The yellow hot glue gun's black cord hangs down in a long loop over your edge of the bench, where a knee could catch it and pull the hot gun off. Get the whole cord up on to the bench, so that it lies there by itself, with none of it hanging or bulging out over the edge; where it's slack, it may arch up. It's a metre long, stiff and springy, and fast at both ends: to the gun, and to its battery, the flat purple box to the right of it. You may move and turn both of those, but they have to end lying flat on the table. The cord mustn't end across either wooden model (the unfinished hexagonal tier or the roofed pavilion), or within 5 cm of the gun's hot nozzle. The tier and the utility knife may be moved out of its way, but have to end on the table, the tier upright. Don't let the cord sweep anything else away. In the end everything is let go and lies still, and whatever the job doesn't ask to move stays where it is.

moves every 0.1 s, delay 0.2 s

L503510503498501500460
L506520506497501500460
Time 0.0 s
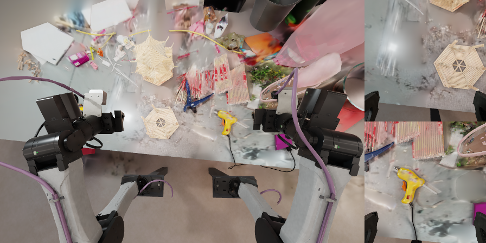C579 R567632283500588547600500501090 L429630282498587549600501501090

L508533508494502500479
L510540510492503500500
L507536511493503501500
L507537512492503501500
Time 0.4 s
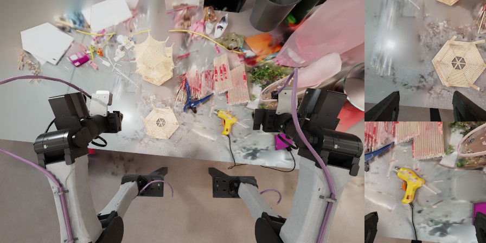C579 R567632283500588547600500501090 L431636283500589545600501498050

L507538511492503501500
L507540510491503501500
L507543508490504501500
L506543508490504501500
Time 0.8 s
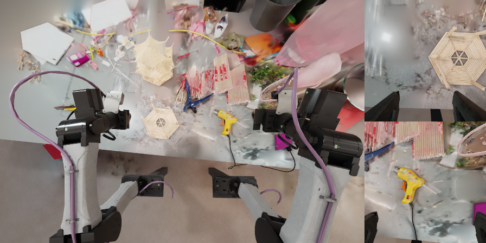C579 R567632283500588547600500501090 L434649286502593536600501493050

L506541507491504501500
L505539506492504501500
L504535505494503501500
L503530505496503501500
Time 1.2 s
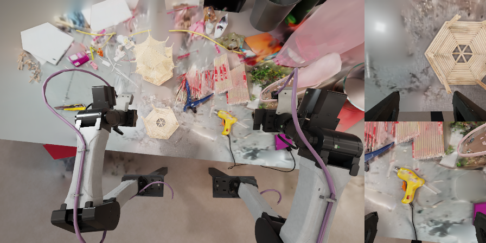C579 R567632283500588547600500501090 L436662288503597525599499490050

L502526504497503501500
L502519503498502501500
L502517501498502501500
L502515500
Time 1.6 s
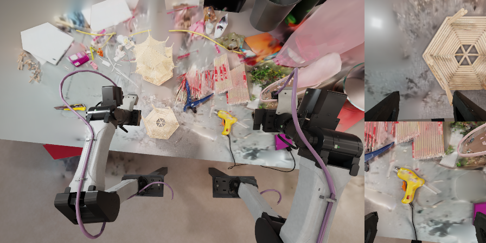C579 R567632283500588547600500501090 L437671290504598521599499488050

L501515499
L501514499
L501514499
L501514498
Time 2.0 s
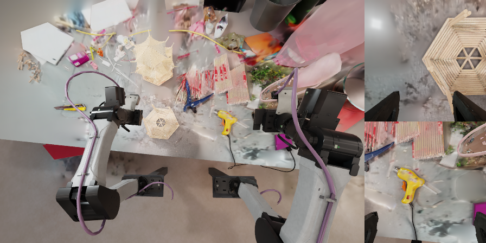C579 R567632283500588547600500501090 L437675291504598521599499487050

L501513497
L501510497
L501507497
L501506496
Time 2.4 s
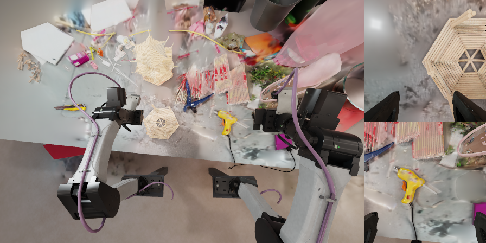C579 R567632283500588547600500501090 L437677292504598522599499487050

L501506495497501501500
L501506494497501501500
L501505495497501501500
L500503496
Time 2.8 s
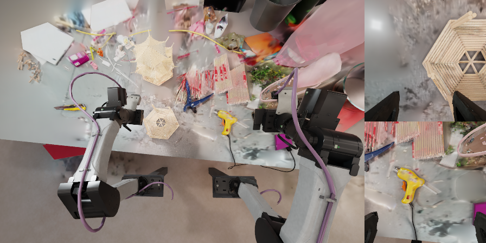C579 R567632283500588547600500501090 L437678292503598522599500487050

L500501497
L500501497
L500500498
hold
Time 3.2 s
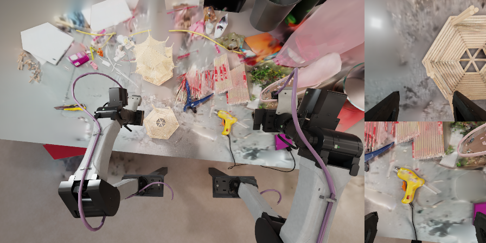C579 R567632283500588547600500501090 L437679291503598520599500487050

hold
hold
hold
hold
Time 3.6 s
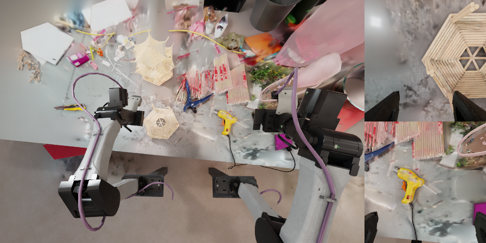C579 R567632283500588547600500501090 L437679291503598519599500486050

L502508502
L503517505
L503527507
L502530510
L501524512503498500500
L501518514504498500500
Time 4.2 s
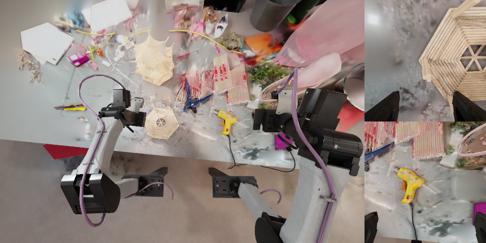C579 R567632283500588547600500501090 L438685290503599516599499485050

L501514514505498500500
L500513512504498500500
L500512509503498500500
L500508508503497500500
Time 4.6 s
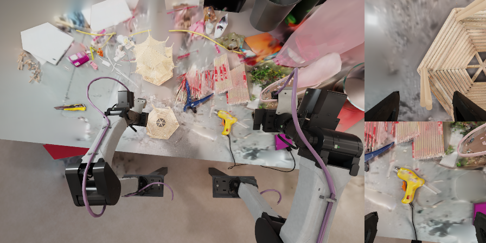C579 R567632283500588547600500501090 L439692292503599517599500484050

L500507507503497500500
L500508507503498499500
L500509506502498499500
L500510506
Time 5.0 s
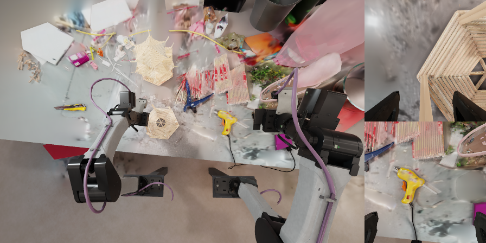C579 R567632283500588547600500501090 L439695293503598518599500485050

L500506505
L500503505
L500501504
L500500504
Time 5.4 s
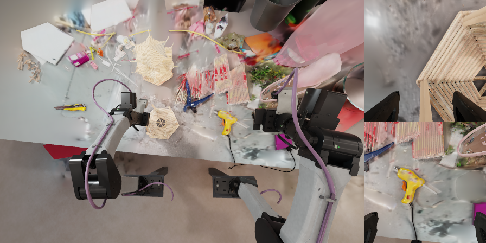C579 R567632283500588547600500501090 L439697294503598518599500485050

L500500503
L500500503
L500500502
hold
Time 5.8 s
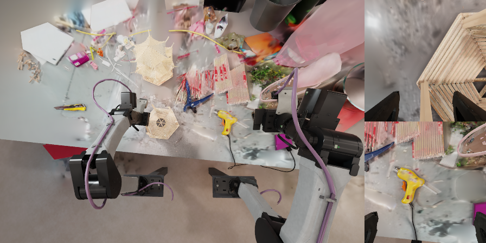C579 R567632283500588547600500501090 L439697294503598519599500485050

hold
hold
hold
L500500500500500500460
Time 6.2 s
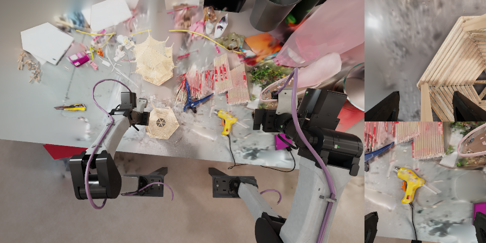C579 R567632283500588547600500501090 L439697295503598519599500486050

L500500500500500500460
L500500500500500500469
L500500500500500500490
L500500500500500500492
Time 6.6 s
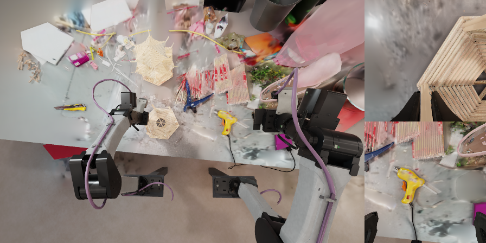C579 R567632283500588547600500501090 L439697295503598520599500486009

L500500500500500500493
L500500500500500500493
L497493500
L493486500
L482481500
L470475501
L460474504
L458474505503503500493
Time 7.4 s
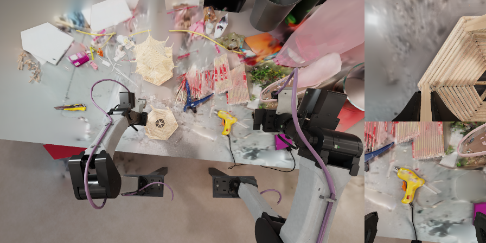C579 R567632283500588547600500501090 L436696293502599517599500488009

L466477504503504499493
L467481503503505499493
L465484503502506499493
L461487503502505499493
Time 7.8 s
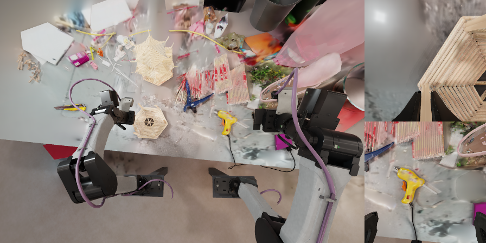C579 R567632283500588547600500501090 L422692294501598518600501491009

L458490503501505499493
L459492503501506499493
L460492503501506499493
L460492503502506499493
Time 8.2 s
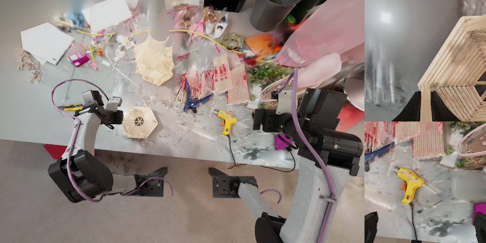C579 R567632283500588547600500501090 L408690294501598519600501491008

L459493503502505499493
L459494502502505499493
L459495502502505499493
L459497502501505498493
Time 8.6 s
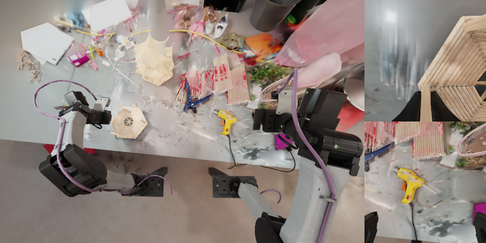C579 R567632283500588547600500501090 L394690294500598519600501491008

L462497502501505498493
L464499502501505498493
L470500501501505498493
L475500501501505498493
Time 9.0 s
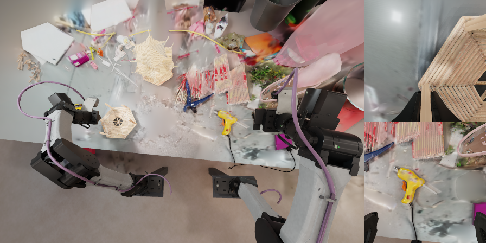C579 R567632283500588547600500501090 L379691294500598518600501490008

L485498501502504498493
L489499501502504498493
L491500501502503498493
L489501503502503499493
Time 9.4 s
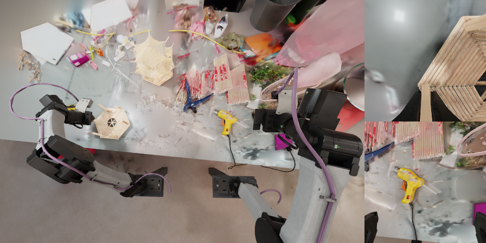C579 R567632283500588547600500501090 L371693293501598518599501489008

L489501502502502499493
L490499503502502499493
L491498504503502499493
L492499504503502499493
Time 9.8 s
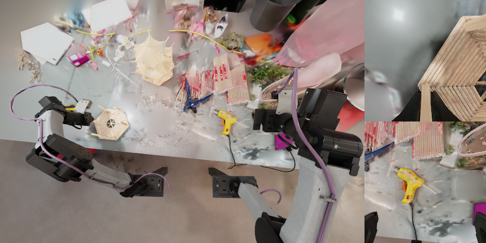C579 R567632283500588547600500501090 L368696293502598517599500488008

L494501503503502499493
L495501504502502499493
L495501503
L496501503
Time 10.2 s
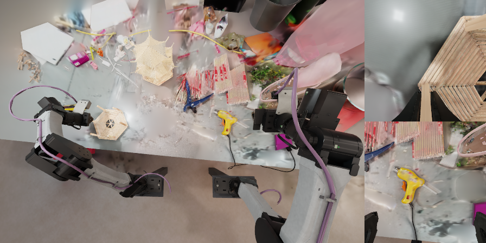C579 R567632283500588547600500501090 L367697293503598518599499488008

L497501502
L497501502
L497501502
L497501502
L497501502
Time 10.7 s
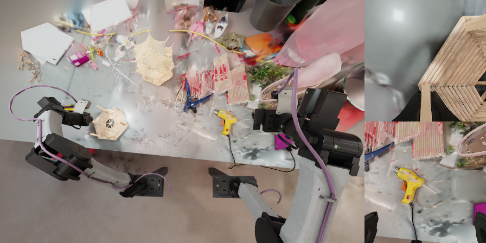C579 R567632283500588547600500501090 L367697293503598518599499487008

L498501502
L498501501
hold
hold
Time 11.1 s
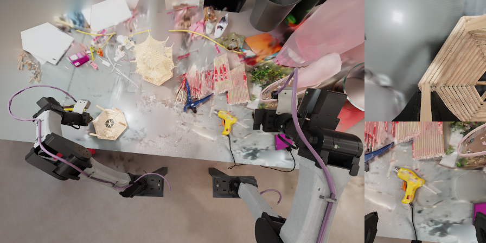C579 R567632283500588547600500501090 L366697293504598519599499486008

hold
hold
L499501501501500501540
L500501501501500501540
L500500500500500501540
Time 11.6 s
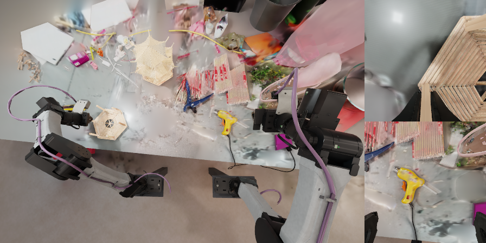C579 R567632283500588547600500501090 L366697293504598519599499486014

L503498497499500500520
L504497496499500499513
L504497496
L503497497
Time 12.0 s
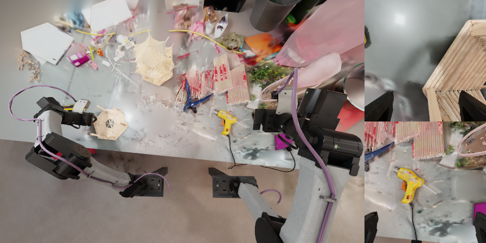C579 R567632283500588547600500501090 L365698294503598520599500486063

L502496498
L501495499
L501483499
L501470500
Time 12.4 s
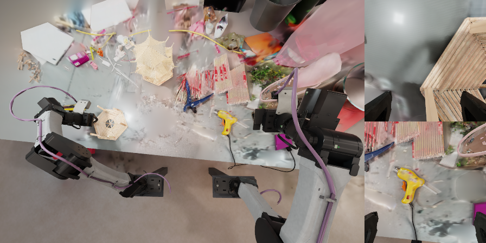C579 R567632283500588547600500501090 L365699294504598519599499486065

L502456501
L502443503503500503500
L504440503503500503500
R506503497 L516445501
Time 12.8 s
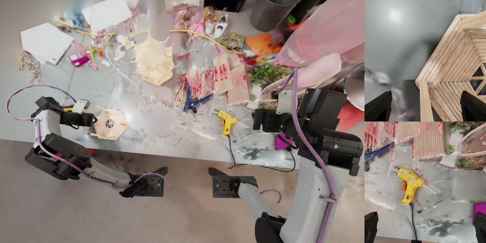C579 R567632283500588547600500501090 L366694293505598518599497486065

R513506495 L526453499502501500500
R518508492 L534458497
R512504494 L528470499
R511504493501497500500 L532477499
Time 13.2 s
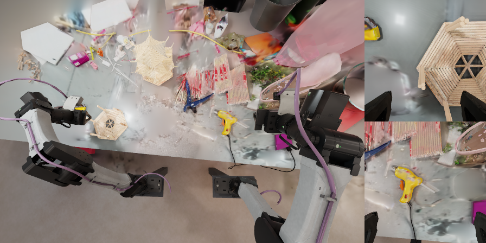C579 R570633282501589546600500499090 L369678292503598520599500485065

R513506492502496500500 L536484497501499499500
R519511489501497500500 L544483496
R513508493501497500500 L532482500
R511507494502495500500 L531482502504499501500
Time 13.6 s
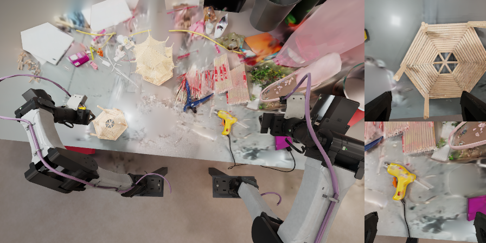C579 R576636279501589545600500498090 L380673291505598520599498483065

R512508494502495500500 L533486500503499501500
R515511491501496501500 L542489498
R511507494501497500500 L531488502503499501500
R509507495502496500500 L530488502504498502500
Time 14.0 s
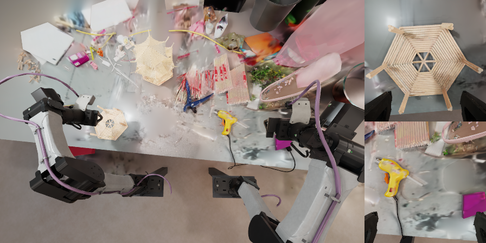C579 R582640276501590544600500498090 L391669290506598520598498482065

R510510495502496500500 L532490500503498501500
R514513492501496501500 L539492498503498501500
R509508494501496500500 L529491502503498502500
R508508496502496500500 L528491502503497502500
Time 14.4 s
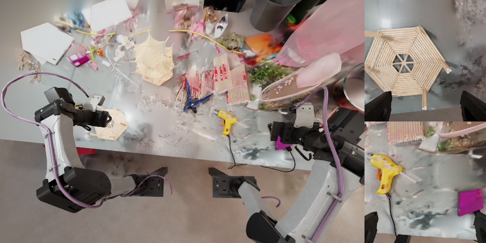C579 R587644274501590544600500498090 L403667288507598521598497480065

R509511496501496501500 L529493502503497502500
R512514493501497501500 L537495499503497502500
R509510495501497501500 L529494500503497502500
R508511497501496501500 L527493501504496503500
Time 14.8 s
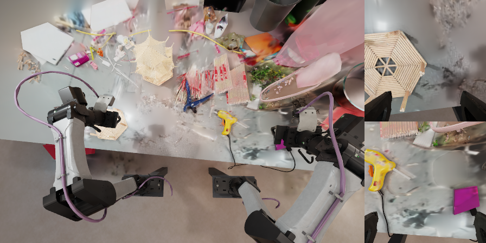C579 R591647271502590544600499498090 L415666287508597521598497479065

R508513497501496502500 L529494502504496503500
R511516495500497502500 L536496500503496503500
R507514496500497502500 L528494502503497502500
R507512497500497502500 L526495502504495502500
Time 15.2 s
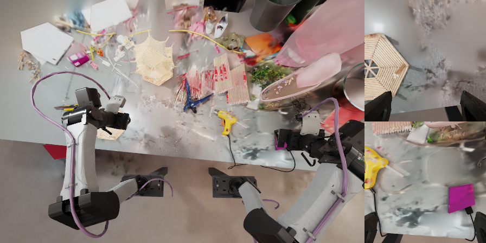C579 R596650269502590544600498499090 L427665286508597522597497477065

R508513497501496502500 L528496501504495502500
R510516496500497502500 L537497500503496502500
R506514497500497503500 L528495503504496501500
R505513498500497502500 L527496503504495502500
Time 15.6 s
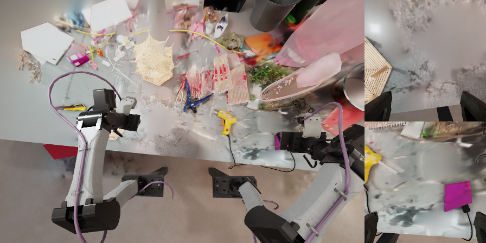C579 R599653267502590543600498499090 L438665284508597522597498476065

R507513497501497502500 L529498502504495502500
R509516495500498502500 L538498500504496502500
R506513497500498503500 L528496502505496501500
R505512498501497503500 L526496503505494501500
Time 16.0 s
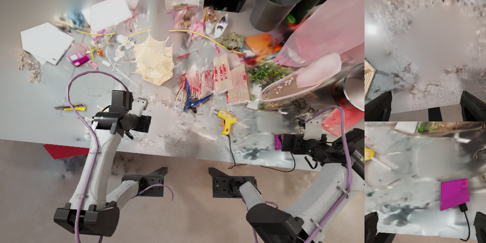C579 R603657265502590543600498499090 L450665283508597522597498475065

R505513498501497502500 L529497504505494501500
R507516496501497503500 L538498503505495502500
R503513498500497503500 L529498504505495501500
R504513498500498503500 L528499505505494501500
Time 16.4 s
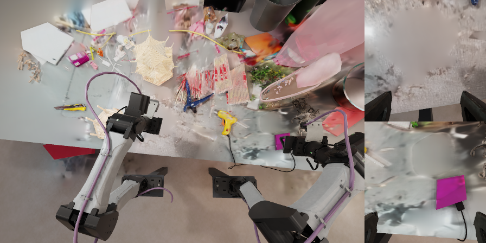C579 R606661264502591542600498499090 L461665281508597522597498474065

R504513498501498502500 L531501506505494501500
R506516496501498503500 L539502506504495501500
R503513497500498503500 L531501507504495501500
R503513499501498503500 L531499510505494500500
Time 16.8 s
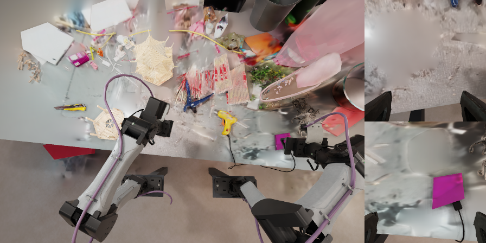C579 R609664263502591542600498500090 L472666279508597523597498474065

R503513499501498503500 L535497510506494500500
R505516497501498503500 L543497509506495500500
R503513498500498503500 L534498509506496500500
R502513499501498503500 L533499509506495500500
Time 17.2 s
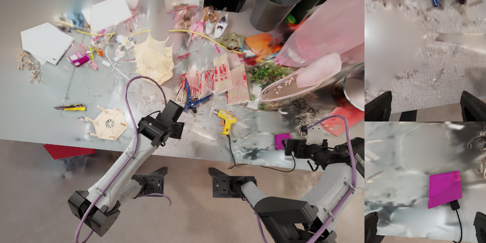C579 R612667262502591541600498500090 L482668278507597522597499474065

R502512499501498503500 L535499508506495500500
R503516498500498503500 L543500509506495500500
R501513499500498504500 L535500507506496500500
R501513499501498503500 L534501508506496500500
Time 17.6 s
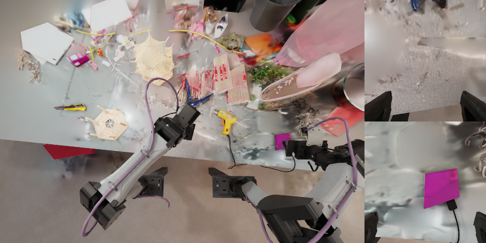C579 R614671261502591541600498500090 L493669277507597523597499474065

R502513499501498503500 L536501507506495500500
R503515498501499503500 L545502507506496500500
R500513499501499504500 L536503505505497500500
R500512500501499504500 L534504506505496500500
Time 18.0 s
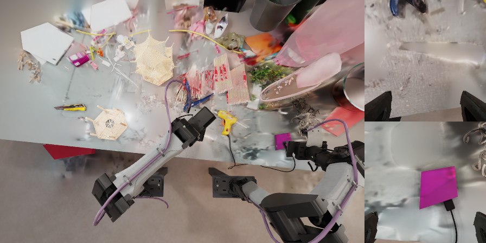C579 R617674260502591541600497500090 L505670276507597524597500474065

R500512500501498504500 L535504506505496500500
R501515500501498504500 L544505506505496500500
R499512500501498504500 L534506503505497500500
R499512500501499503500 L533508502504497500500
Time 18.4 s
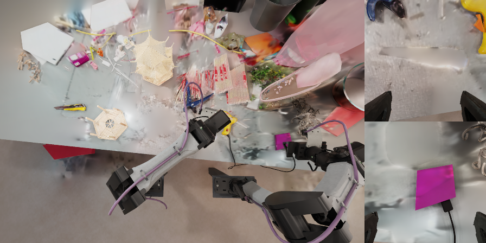C579 R619677260502591540600498500090 L516672276507597525597499474065

R499512501501499503500 L534509504505496501500
R500515501501499504500 L544510505505497500500
R499513500501499504500 L534510503505497501500
R498513500501499504500 L529512502504497501500
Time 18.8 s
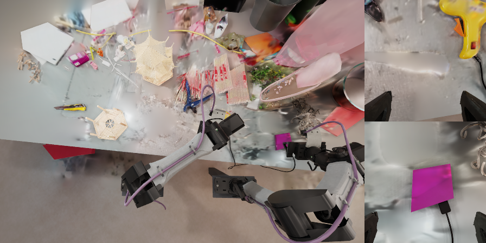C579 R620679260502591540600497500090 L527675275508596526597499474065

R497511501501499503500 L526511505504496501500
R497512501501498504500 L530512507504497501500
R497512501501498504500 L527514505504497501500
R496510501501499504500 L520512503504498502500
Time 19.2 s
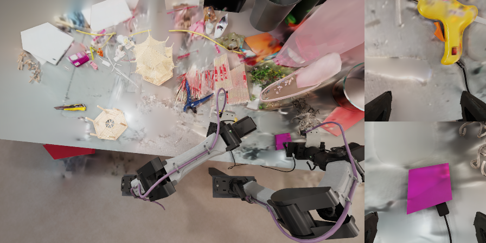C579 R622682260502591540600497500090 L537678275508596526597498474065

R496508501501499504500 L514510504504497502500
R495507501501499504500 L513508506504497501500
R494507501501499504500 L512508506504498501500
R494507501501499504500 L511509505504498502500
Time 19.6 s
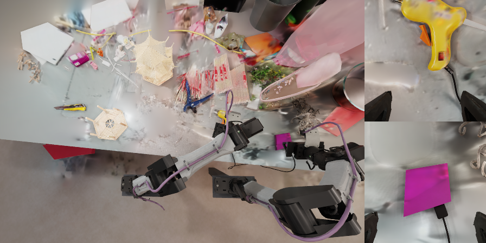C579 R623684261502591540600497501090 L543682275508596526597499474065

R494507500501499505500 L511509504504498502500
R494508500501499505500 L512509504504498501500
R493508500501499505500 L511509504504498501500
R494506501501499504500 L509508505504498501500
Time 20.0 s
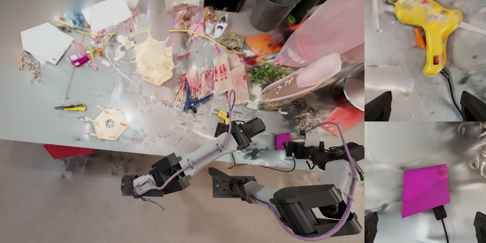C579 R623684261503591541600497501090 L546684275508596526597499475065

R493506500501499504500 L507506505504498501500
R493505500500499505500 L505504504504499501500
R492505500500499505500 L505503504504499501500
R492505500500499505500 L505503504504499501500
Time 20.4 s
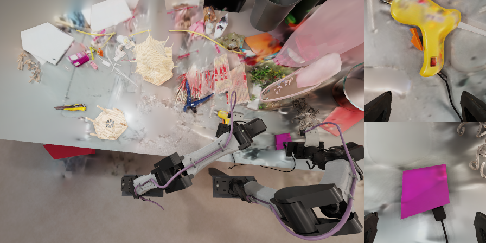C579 R623685261503591541600496501090 L547685275508596526597499475065

R493504500501499504500 L505503504504499501500
R494502500501499503500 L504503503503499501500
R495502499 L502503503
R497502498 L501501502
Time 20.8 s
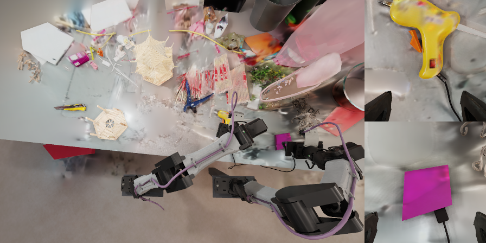C579 R623686261501591541600498501090 L548685276507596527597500475065

R498502498 L501499502
R499501499 L501499501
hold
hold
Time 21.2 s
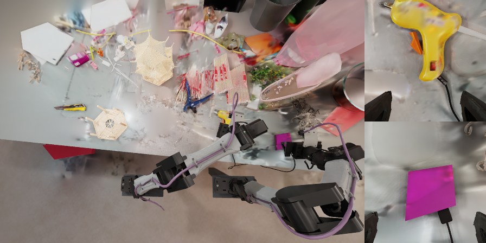C579 R622686261499591542600500502090 L548686276506596529597501476065

hold
R503509503 L504510501
R506519506 L508519503
R507529512 L510531506
R507530515500500499500 L509534507
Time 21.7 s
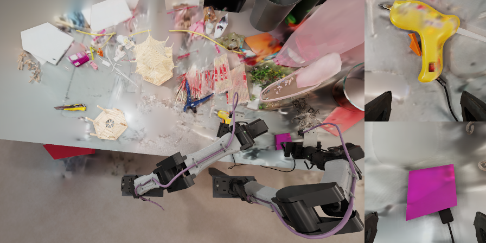C579 R622687261498591541600501502090 L548687277506595529597501476065

R508524516501500497500 L507528507
R509518516501500496500 L505522508
R509515514502501495500 L502519507
R508513513501501496500 L500519506
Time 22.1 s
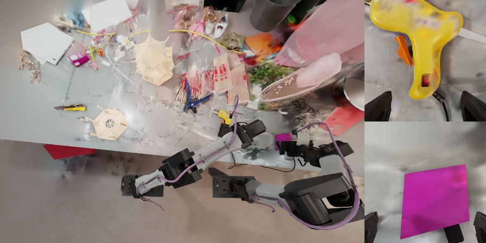C579 R622697263495591540600504503090 L551696278506596529597501476065

R506511511501501496500 L498520504
R506508510501501496500 L496518504
R506507508500501497500 L495516504
R505508508 L495515505
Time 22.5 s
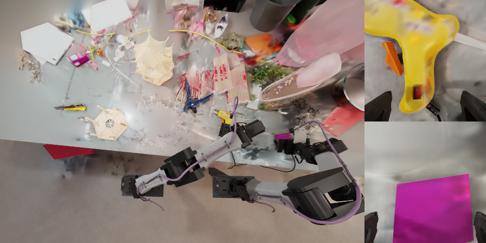C579 R622702266496591541600503503090 L553700279508595530597500476065

R505509508 L494515505
R505507508500501497500 L494516505
R505504507500501497500 L494513504
R505502505500501497500 L493510503
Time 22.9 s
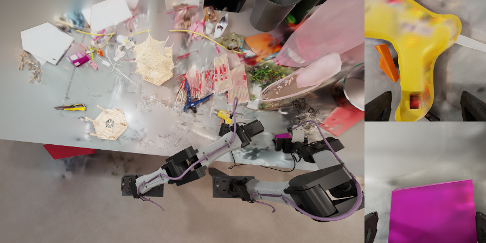C579 R622705267496591541600503503090 L554703280508595530597499476065

R504502504 L493508502
R504501504 L493506502
R503501503 L493507502
R503501503 L492507502
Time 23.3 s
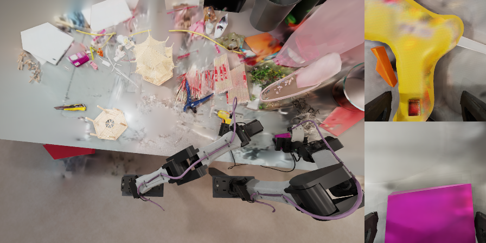C579 R623705268497591542600502503090 L554704280508595530597499476065

R503501502 L493506501
R502501501 L496504500
hold
L501500498
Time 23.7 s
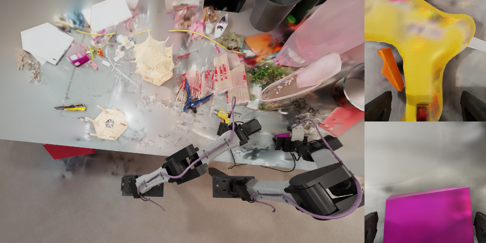C579 R623705269498591542600501503090 L552706281506595530597501476065

L501500498
hold
hold
R500500500500500500460 L501500499500500500460
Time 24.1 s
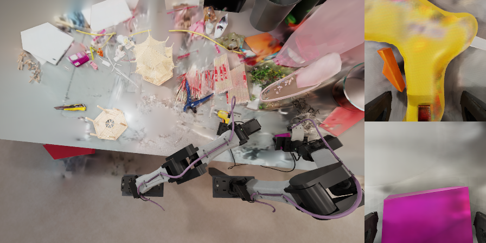C579 R623705268498591541600501502090 L552706281506595529597501475065

R500500500500500500460 L501500499500500500460
R500500500500500500460 L501500500500500500460
R500500500500500500460 L501500499500500500464
R500500500500500500460 L501500500500500500464
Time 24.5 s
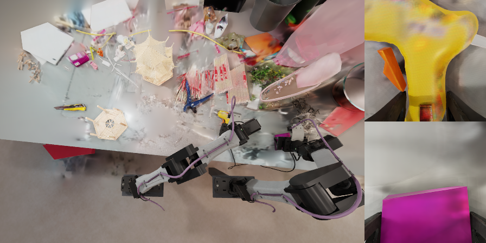C579 R624705268499591541600501502078 L552706281507596529597501475037

L501500500500500500464
R500491500 L499489500
R501481500 L499479500
R506468500500508500490 L492465503501496500490
R511455500500515499490 L485451506501493499490
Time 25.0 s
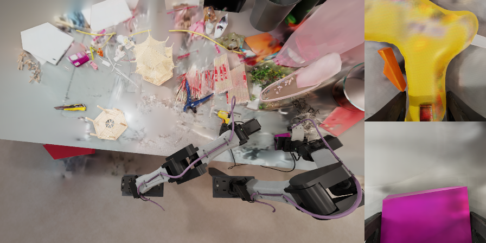C579 R624705268498591541600501502078 L552706281506596528597501475037

R521446502502521497490 L474442510502489498490
R529442504504524495490 L466430515504487496490
R524456504504518496490 L474436515505489494490
R525460502504520496490 L469440515505489495490
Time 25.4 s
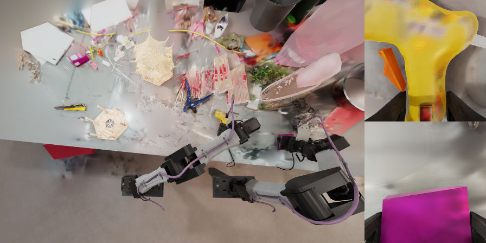C579 R625698268502592539599502489078 L547702280501597525598505479037

R527460500504522496490 L463447516505488497490
R533456500504524495490 L455452517505487498490
R537452502505524492490 L453450518505486498490
R534456502505521492490 L460453515506488497490
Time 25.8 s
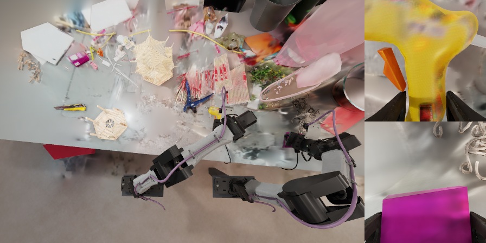C579 R630691268509592538596503471078 L538690283500597525599503488037

R532459500505520492490 L462455514506489497490
R533460499505521492490 L459458513506490498490
R533460499506520492490 L461461513506490498490
R535459499506520491490 L458460514506490498490
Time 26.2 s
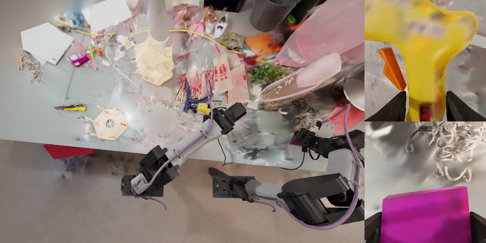C579 R637685268518592536588501453078 L526682287498597525600502499037

R536460499506521491490 L457460514506489498490
R535462499506519492490 L460462512506490499490
R536463499506520492490 L458463511506490499490
R537466498506521492490 L456464511506490499490
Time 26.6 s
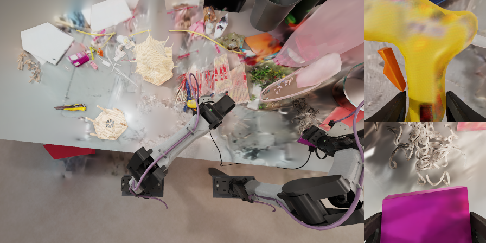C579 R643679268527590534579499438078 L514676290496597525600502508037

R535470498505520493490 L457466510505491499490
R535471497505520493490 L455465511505490500490
R537470497506521493490 L455466510505491500490
R535470497506520493490 L459469507505492500490
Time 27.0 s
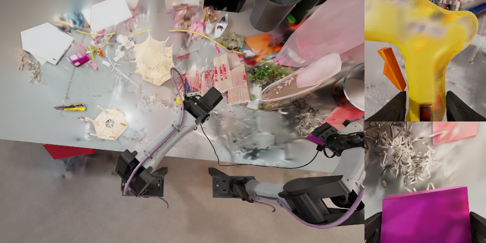C579 R650673269535588531567499426078 L503670294494597525598502518037

R537469497506521492490 L456469507505492500490
R537469497506522492490 L455468508505492500490
R535470496505520492490 L459470507505493500490
R536470496506521492490 L457470507505493500490
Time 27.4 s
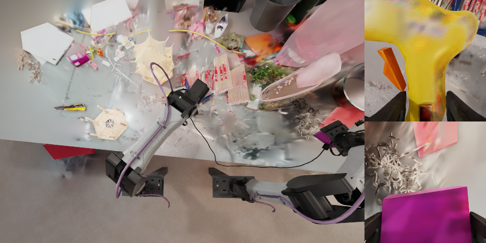C579 R657670269541587526553501415078 L491666297491597525596502528037

R536469496506522492490 L457469506505493500490
R534470496506520492490 L461471505505494500490
R534470495506521492490 L460470506505493500490
R535469494506522492490 L459469506506493500490
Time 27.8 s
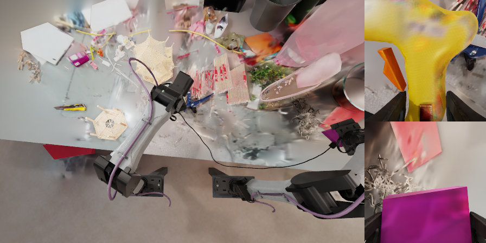C579 R664667269547586521537502407078 L479662300488596524593503536037

R532471495506520492490 L466469506506494499490
R533471494506522492490 L463466507507493499490
R532471493506523493490 L463465508507492499490
R529472494505520493490 L469468506507494499490
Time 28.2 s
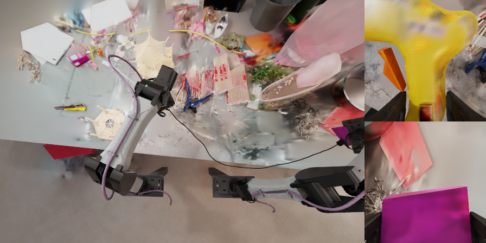C579 R671664269551584515520505402078 L467660302485597521590504544037

R527473493505520493490 L470470505507493499490
R523475492504519494490 L474472503506494500490
R524475492504519494490 L475472503506494500490
R520477492504516493490 L480474503506496500490
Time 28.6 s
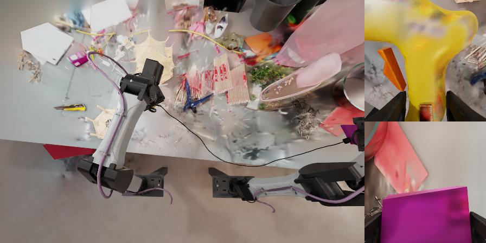C579 R677661269554584509503508400078 L458657305484597520586504551037

R517478491503515494490 L482478502505496500490
R516479491503514494490 L484481501505496500490
R518478493503514494490 L485482502505496500490
R516479493502513494490 L486483502505496500490
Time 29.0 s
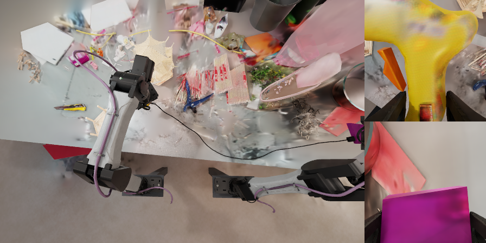C579 R680660268554584503490511401078 L452654306483596521583503556037

R515479492502512494490 L487483502505496500490
R513480491501511494490 L489483502504496500490
R512480491502513494490 L489484502504495501490
R513481491502516495490 L489485502504493501490
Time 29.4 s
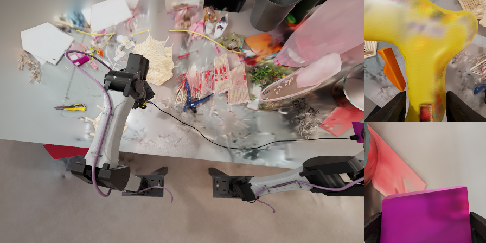C579 R683659268554584500480513403078 L449652306482596520581502559037

R512481492502514494490 L491489502503494501490
R509483493501510494490 L491490501503495501490
R504485492500506495490 L493490501503496501490
R505483493500504494490 L493489501504496501490
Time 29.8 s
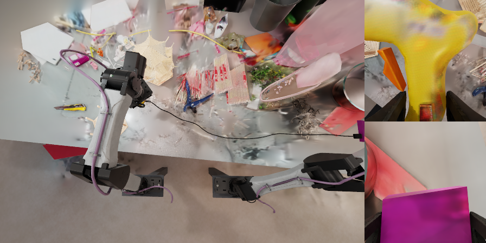C579 R685658268554584496470515406078 L447651306482596520579502561037

R507483495500503494490 L494489501504497501490
R507483495500503494490 L494489501504497501490
R507483496500503494490 L494490501504497501490
R506485497500502494490 L495491500503498501490
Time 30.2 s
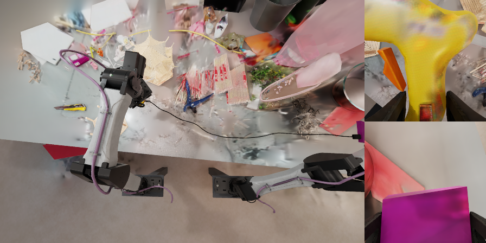C579 R685658267553584494468514406078 L447651306482596520578502562037

R504489498500501496490 L496493500503499501490
R503493499 L498493499
R502493500 L499494499
R502493500 L500494499
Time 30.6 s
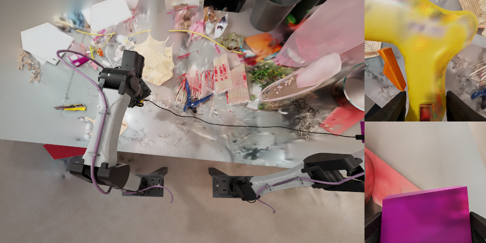C579 R686656266556583492466514407078 L446650307481596521577502564037

R502494500 L500496500
R502494500
R501495501
R501496501
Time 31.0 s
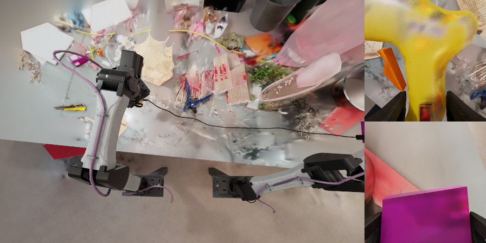C579 R686655266556582492466514407078 L445648306480595522577501564037

R500498500
R500498500
R499498500
R499498501
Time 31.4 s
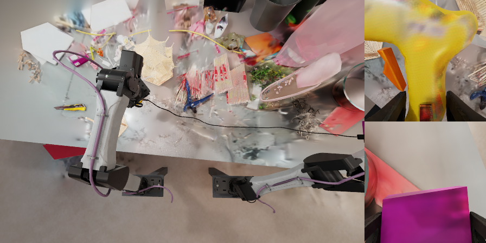C579 R687655266557582493466515407078 L445648307481595523577500564037

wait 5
R500510498 L500514499
R500521496 L500526499
R501534490500502503490 L500538499
R504541488500503504490 L501540503
R507534489500503503490 L501527506504500499490
R506536484500504505490 L502526508505499499490
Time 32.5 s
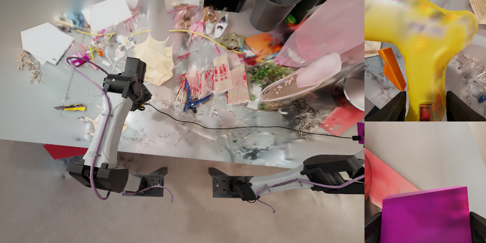C579 R685660265556582492466514407078 L445658305480596519577504564037

R506539481499505507490 L502527509506497499490
R505546480499506509490 L501532506504497499490
R504556476497507512490 L501536505504494500490
R502568475496507515490 L501537506504492500490
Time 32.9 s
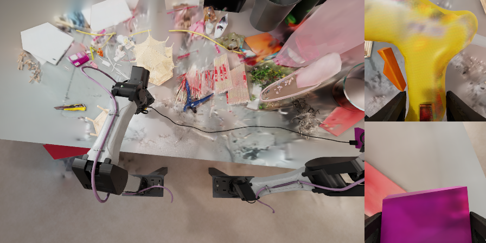C579 R688665260555583489462513408078 L445669305480596519577503564037

R500572476496507516490 L501538507504491500490
R499570478496506515490 L500543507503490500490
R498565480497506514490 L501549506501489500490
R496556485498505512490 L501546504500490500490
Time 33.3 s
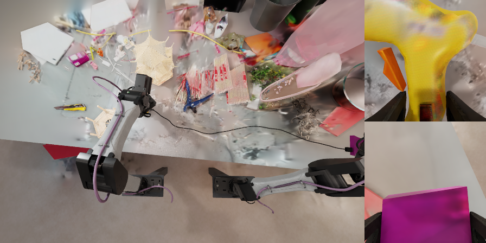C579 R691676252548586483455508411078 L444680305479596520572501569037

R495554489499504510490 L501542503500491500490
R494551493499503509490 L501536503501493500490
R494550495499502508490 L502533503501494501490
R492549496499501509490 L502526501499496501490
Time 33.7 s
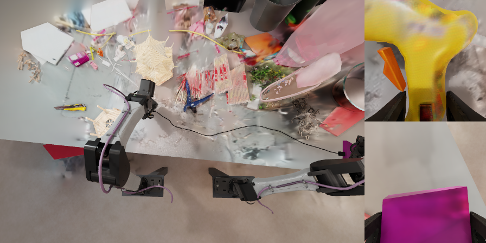C579 R692686248542589480451503413078 L444692305477596519566500576037

R489550495499501509490 L502524500498497501490
R489548495499501509490 L502522498
R489546496499501509490 L501523497
R490543496499501508490 L501524495497499501490
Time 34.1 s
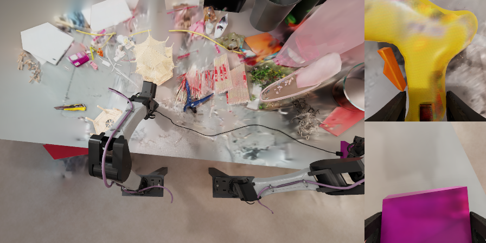C579 R693690247542589480451504413078 L444697307477595520562499578037

R489543496499501508490 L501521495497499501490
R488544496498501509490 L501520495497499501490
R488544496498501509490 L501520495497500501490
R488544496498501509490 L501521494497500501490
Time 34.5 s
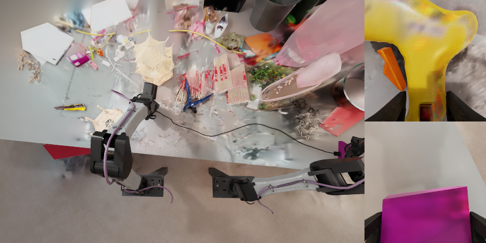C579 R693693248542589480451504413078 L444700307477595520562498579037

R488541496499501508490 L501519493496500501490
R487539495498501509490 L501516494496500501490
R486537495498501509490 L501513495496500501490
R487535495498501509490 L501512494496500501490
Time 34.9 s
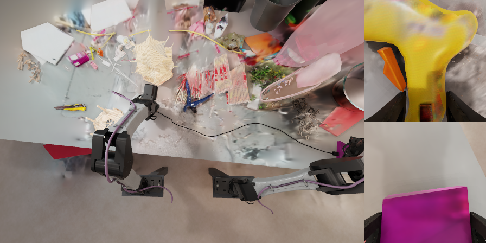C579 R693695248542589480451504413078 L444703307477595521562498579037

R487535495498501509490 L501512494496500501490
R487535495498501509490 L501512494496500501490
R487532495499501508490 L501510495497500501490
R489522496499501506490 L501506496
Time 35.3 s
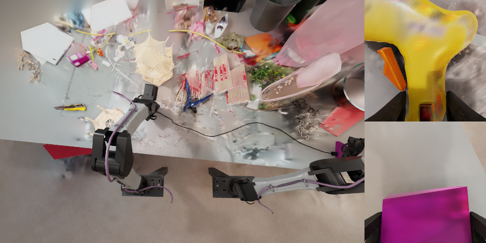C579 R693698247541589480451503413078 L444704307477595520562499579037

R494509498 L501502498
L500501498
R501497501 L500501498
R500498501 L500501498
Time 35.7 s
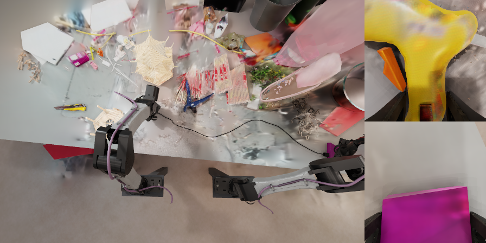C579 R690705246535591478450499413078 L444706306476595519562500579037

R501498500 L500501498
R501498501 L500501498
R501498500 L500501498
R501498500 L500501498
R501498501
R501498501 L500501498
hold
L500501498
L500501498
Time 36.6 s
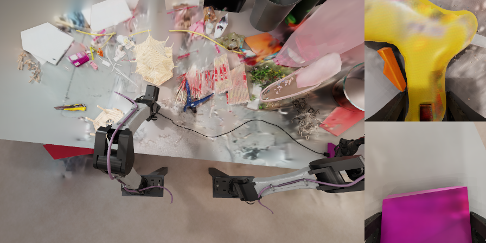C579 R690704246535591478450499413078 L444706306476595519562500579037

hold
R500500500500500500514 L500501498499500500530
R500500500500500500513 L500501499499500500530
R500500500500500500512 L500501499499500500527
hold
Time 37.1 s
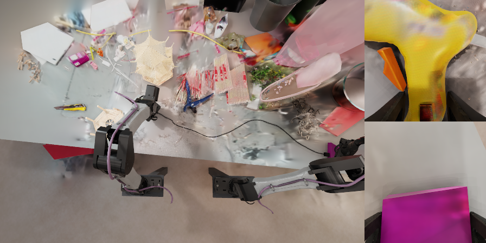C579 R690704246535591478450499413083 L444706306476595519562501579052

R498502499
R498502499
R498502499
R498492499 L501490501
R498483500 L501480502
R496465499 L501462501
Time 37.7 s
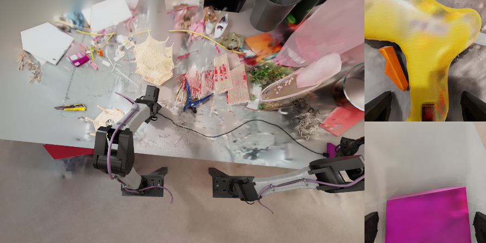C579 R690704247536591479450499413089 L444706305475595518562501579066

R496448499 L501447499
R487436497 L501434490
R478427496 L501428482503500499500
R470427494 L501437471
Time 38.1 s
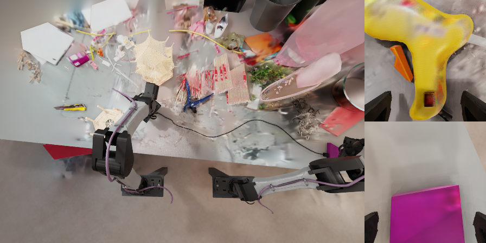C579 R690698246534591478450498414089 L444699305475596516562503579066

R466436493 L500447466
R472461493 L500467473
R481482497 L499481483
R489495500 L499492491
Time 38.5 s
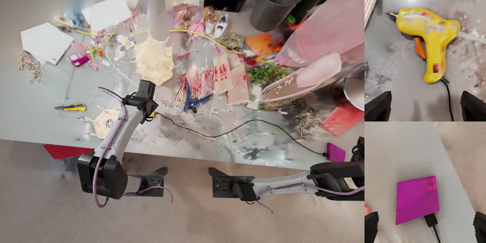C579 R684679244537591479449501414089 L445681299476595519562500579066

R491497501 L499494495
R493496501 L500494498
R494495501 L500493498
R495493501 L500493499
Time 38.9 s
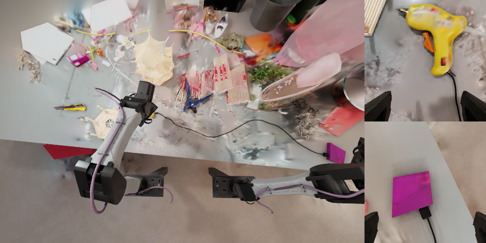C579 R682677243535591478449500414089 L445679296475596517562502579066

R497491501 L500494499
R499491500 L500496500
R500493499
R500497499
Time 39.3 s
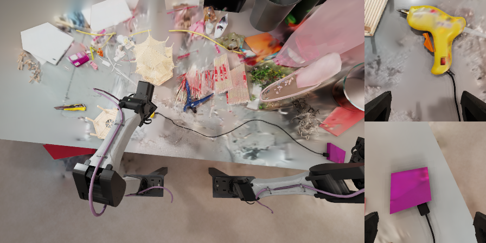C579 R680677244534591478449499414089 L445677296476595518562501579066

hold
R500502499
hold
hold
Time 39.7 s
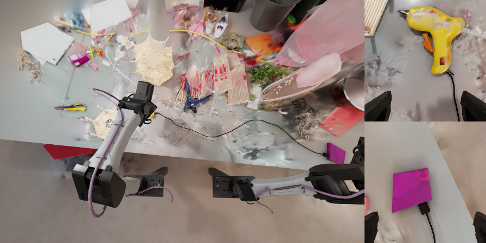C579 R680675244535591479449500414089 L445677296476595518562500579066

hold
hold
hold
hold
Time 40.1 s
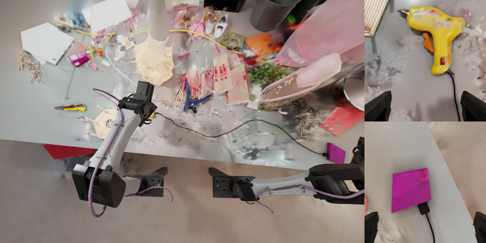C579 R680675244535591478449499414089 L445677296476595518562501579066

hold
hold
hold
hold
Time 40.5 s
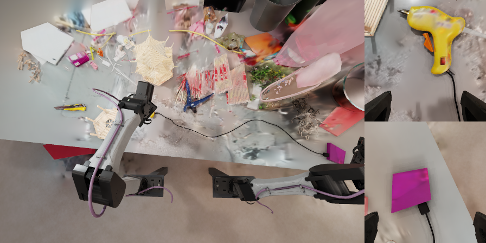C579 R680675244535591478449499414089 L445677296476595518562501579066

hold
hold
hold
hold
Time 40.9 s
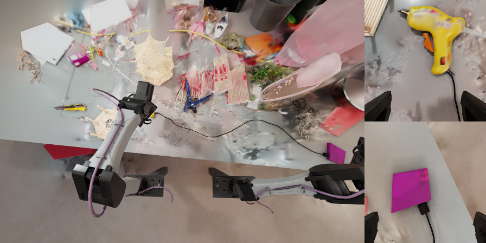C579 R680675244535591478449499414089 L445677296476595518562501579066

done
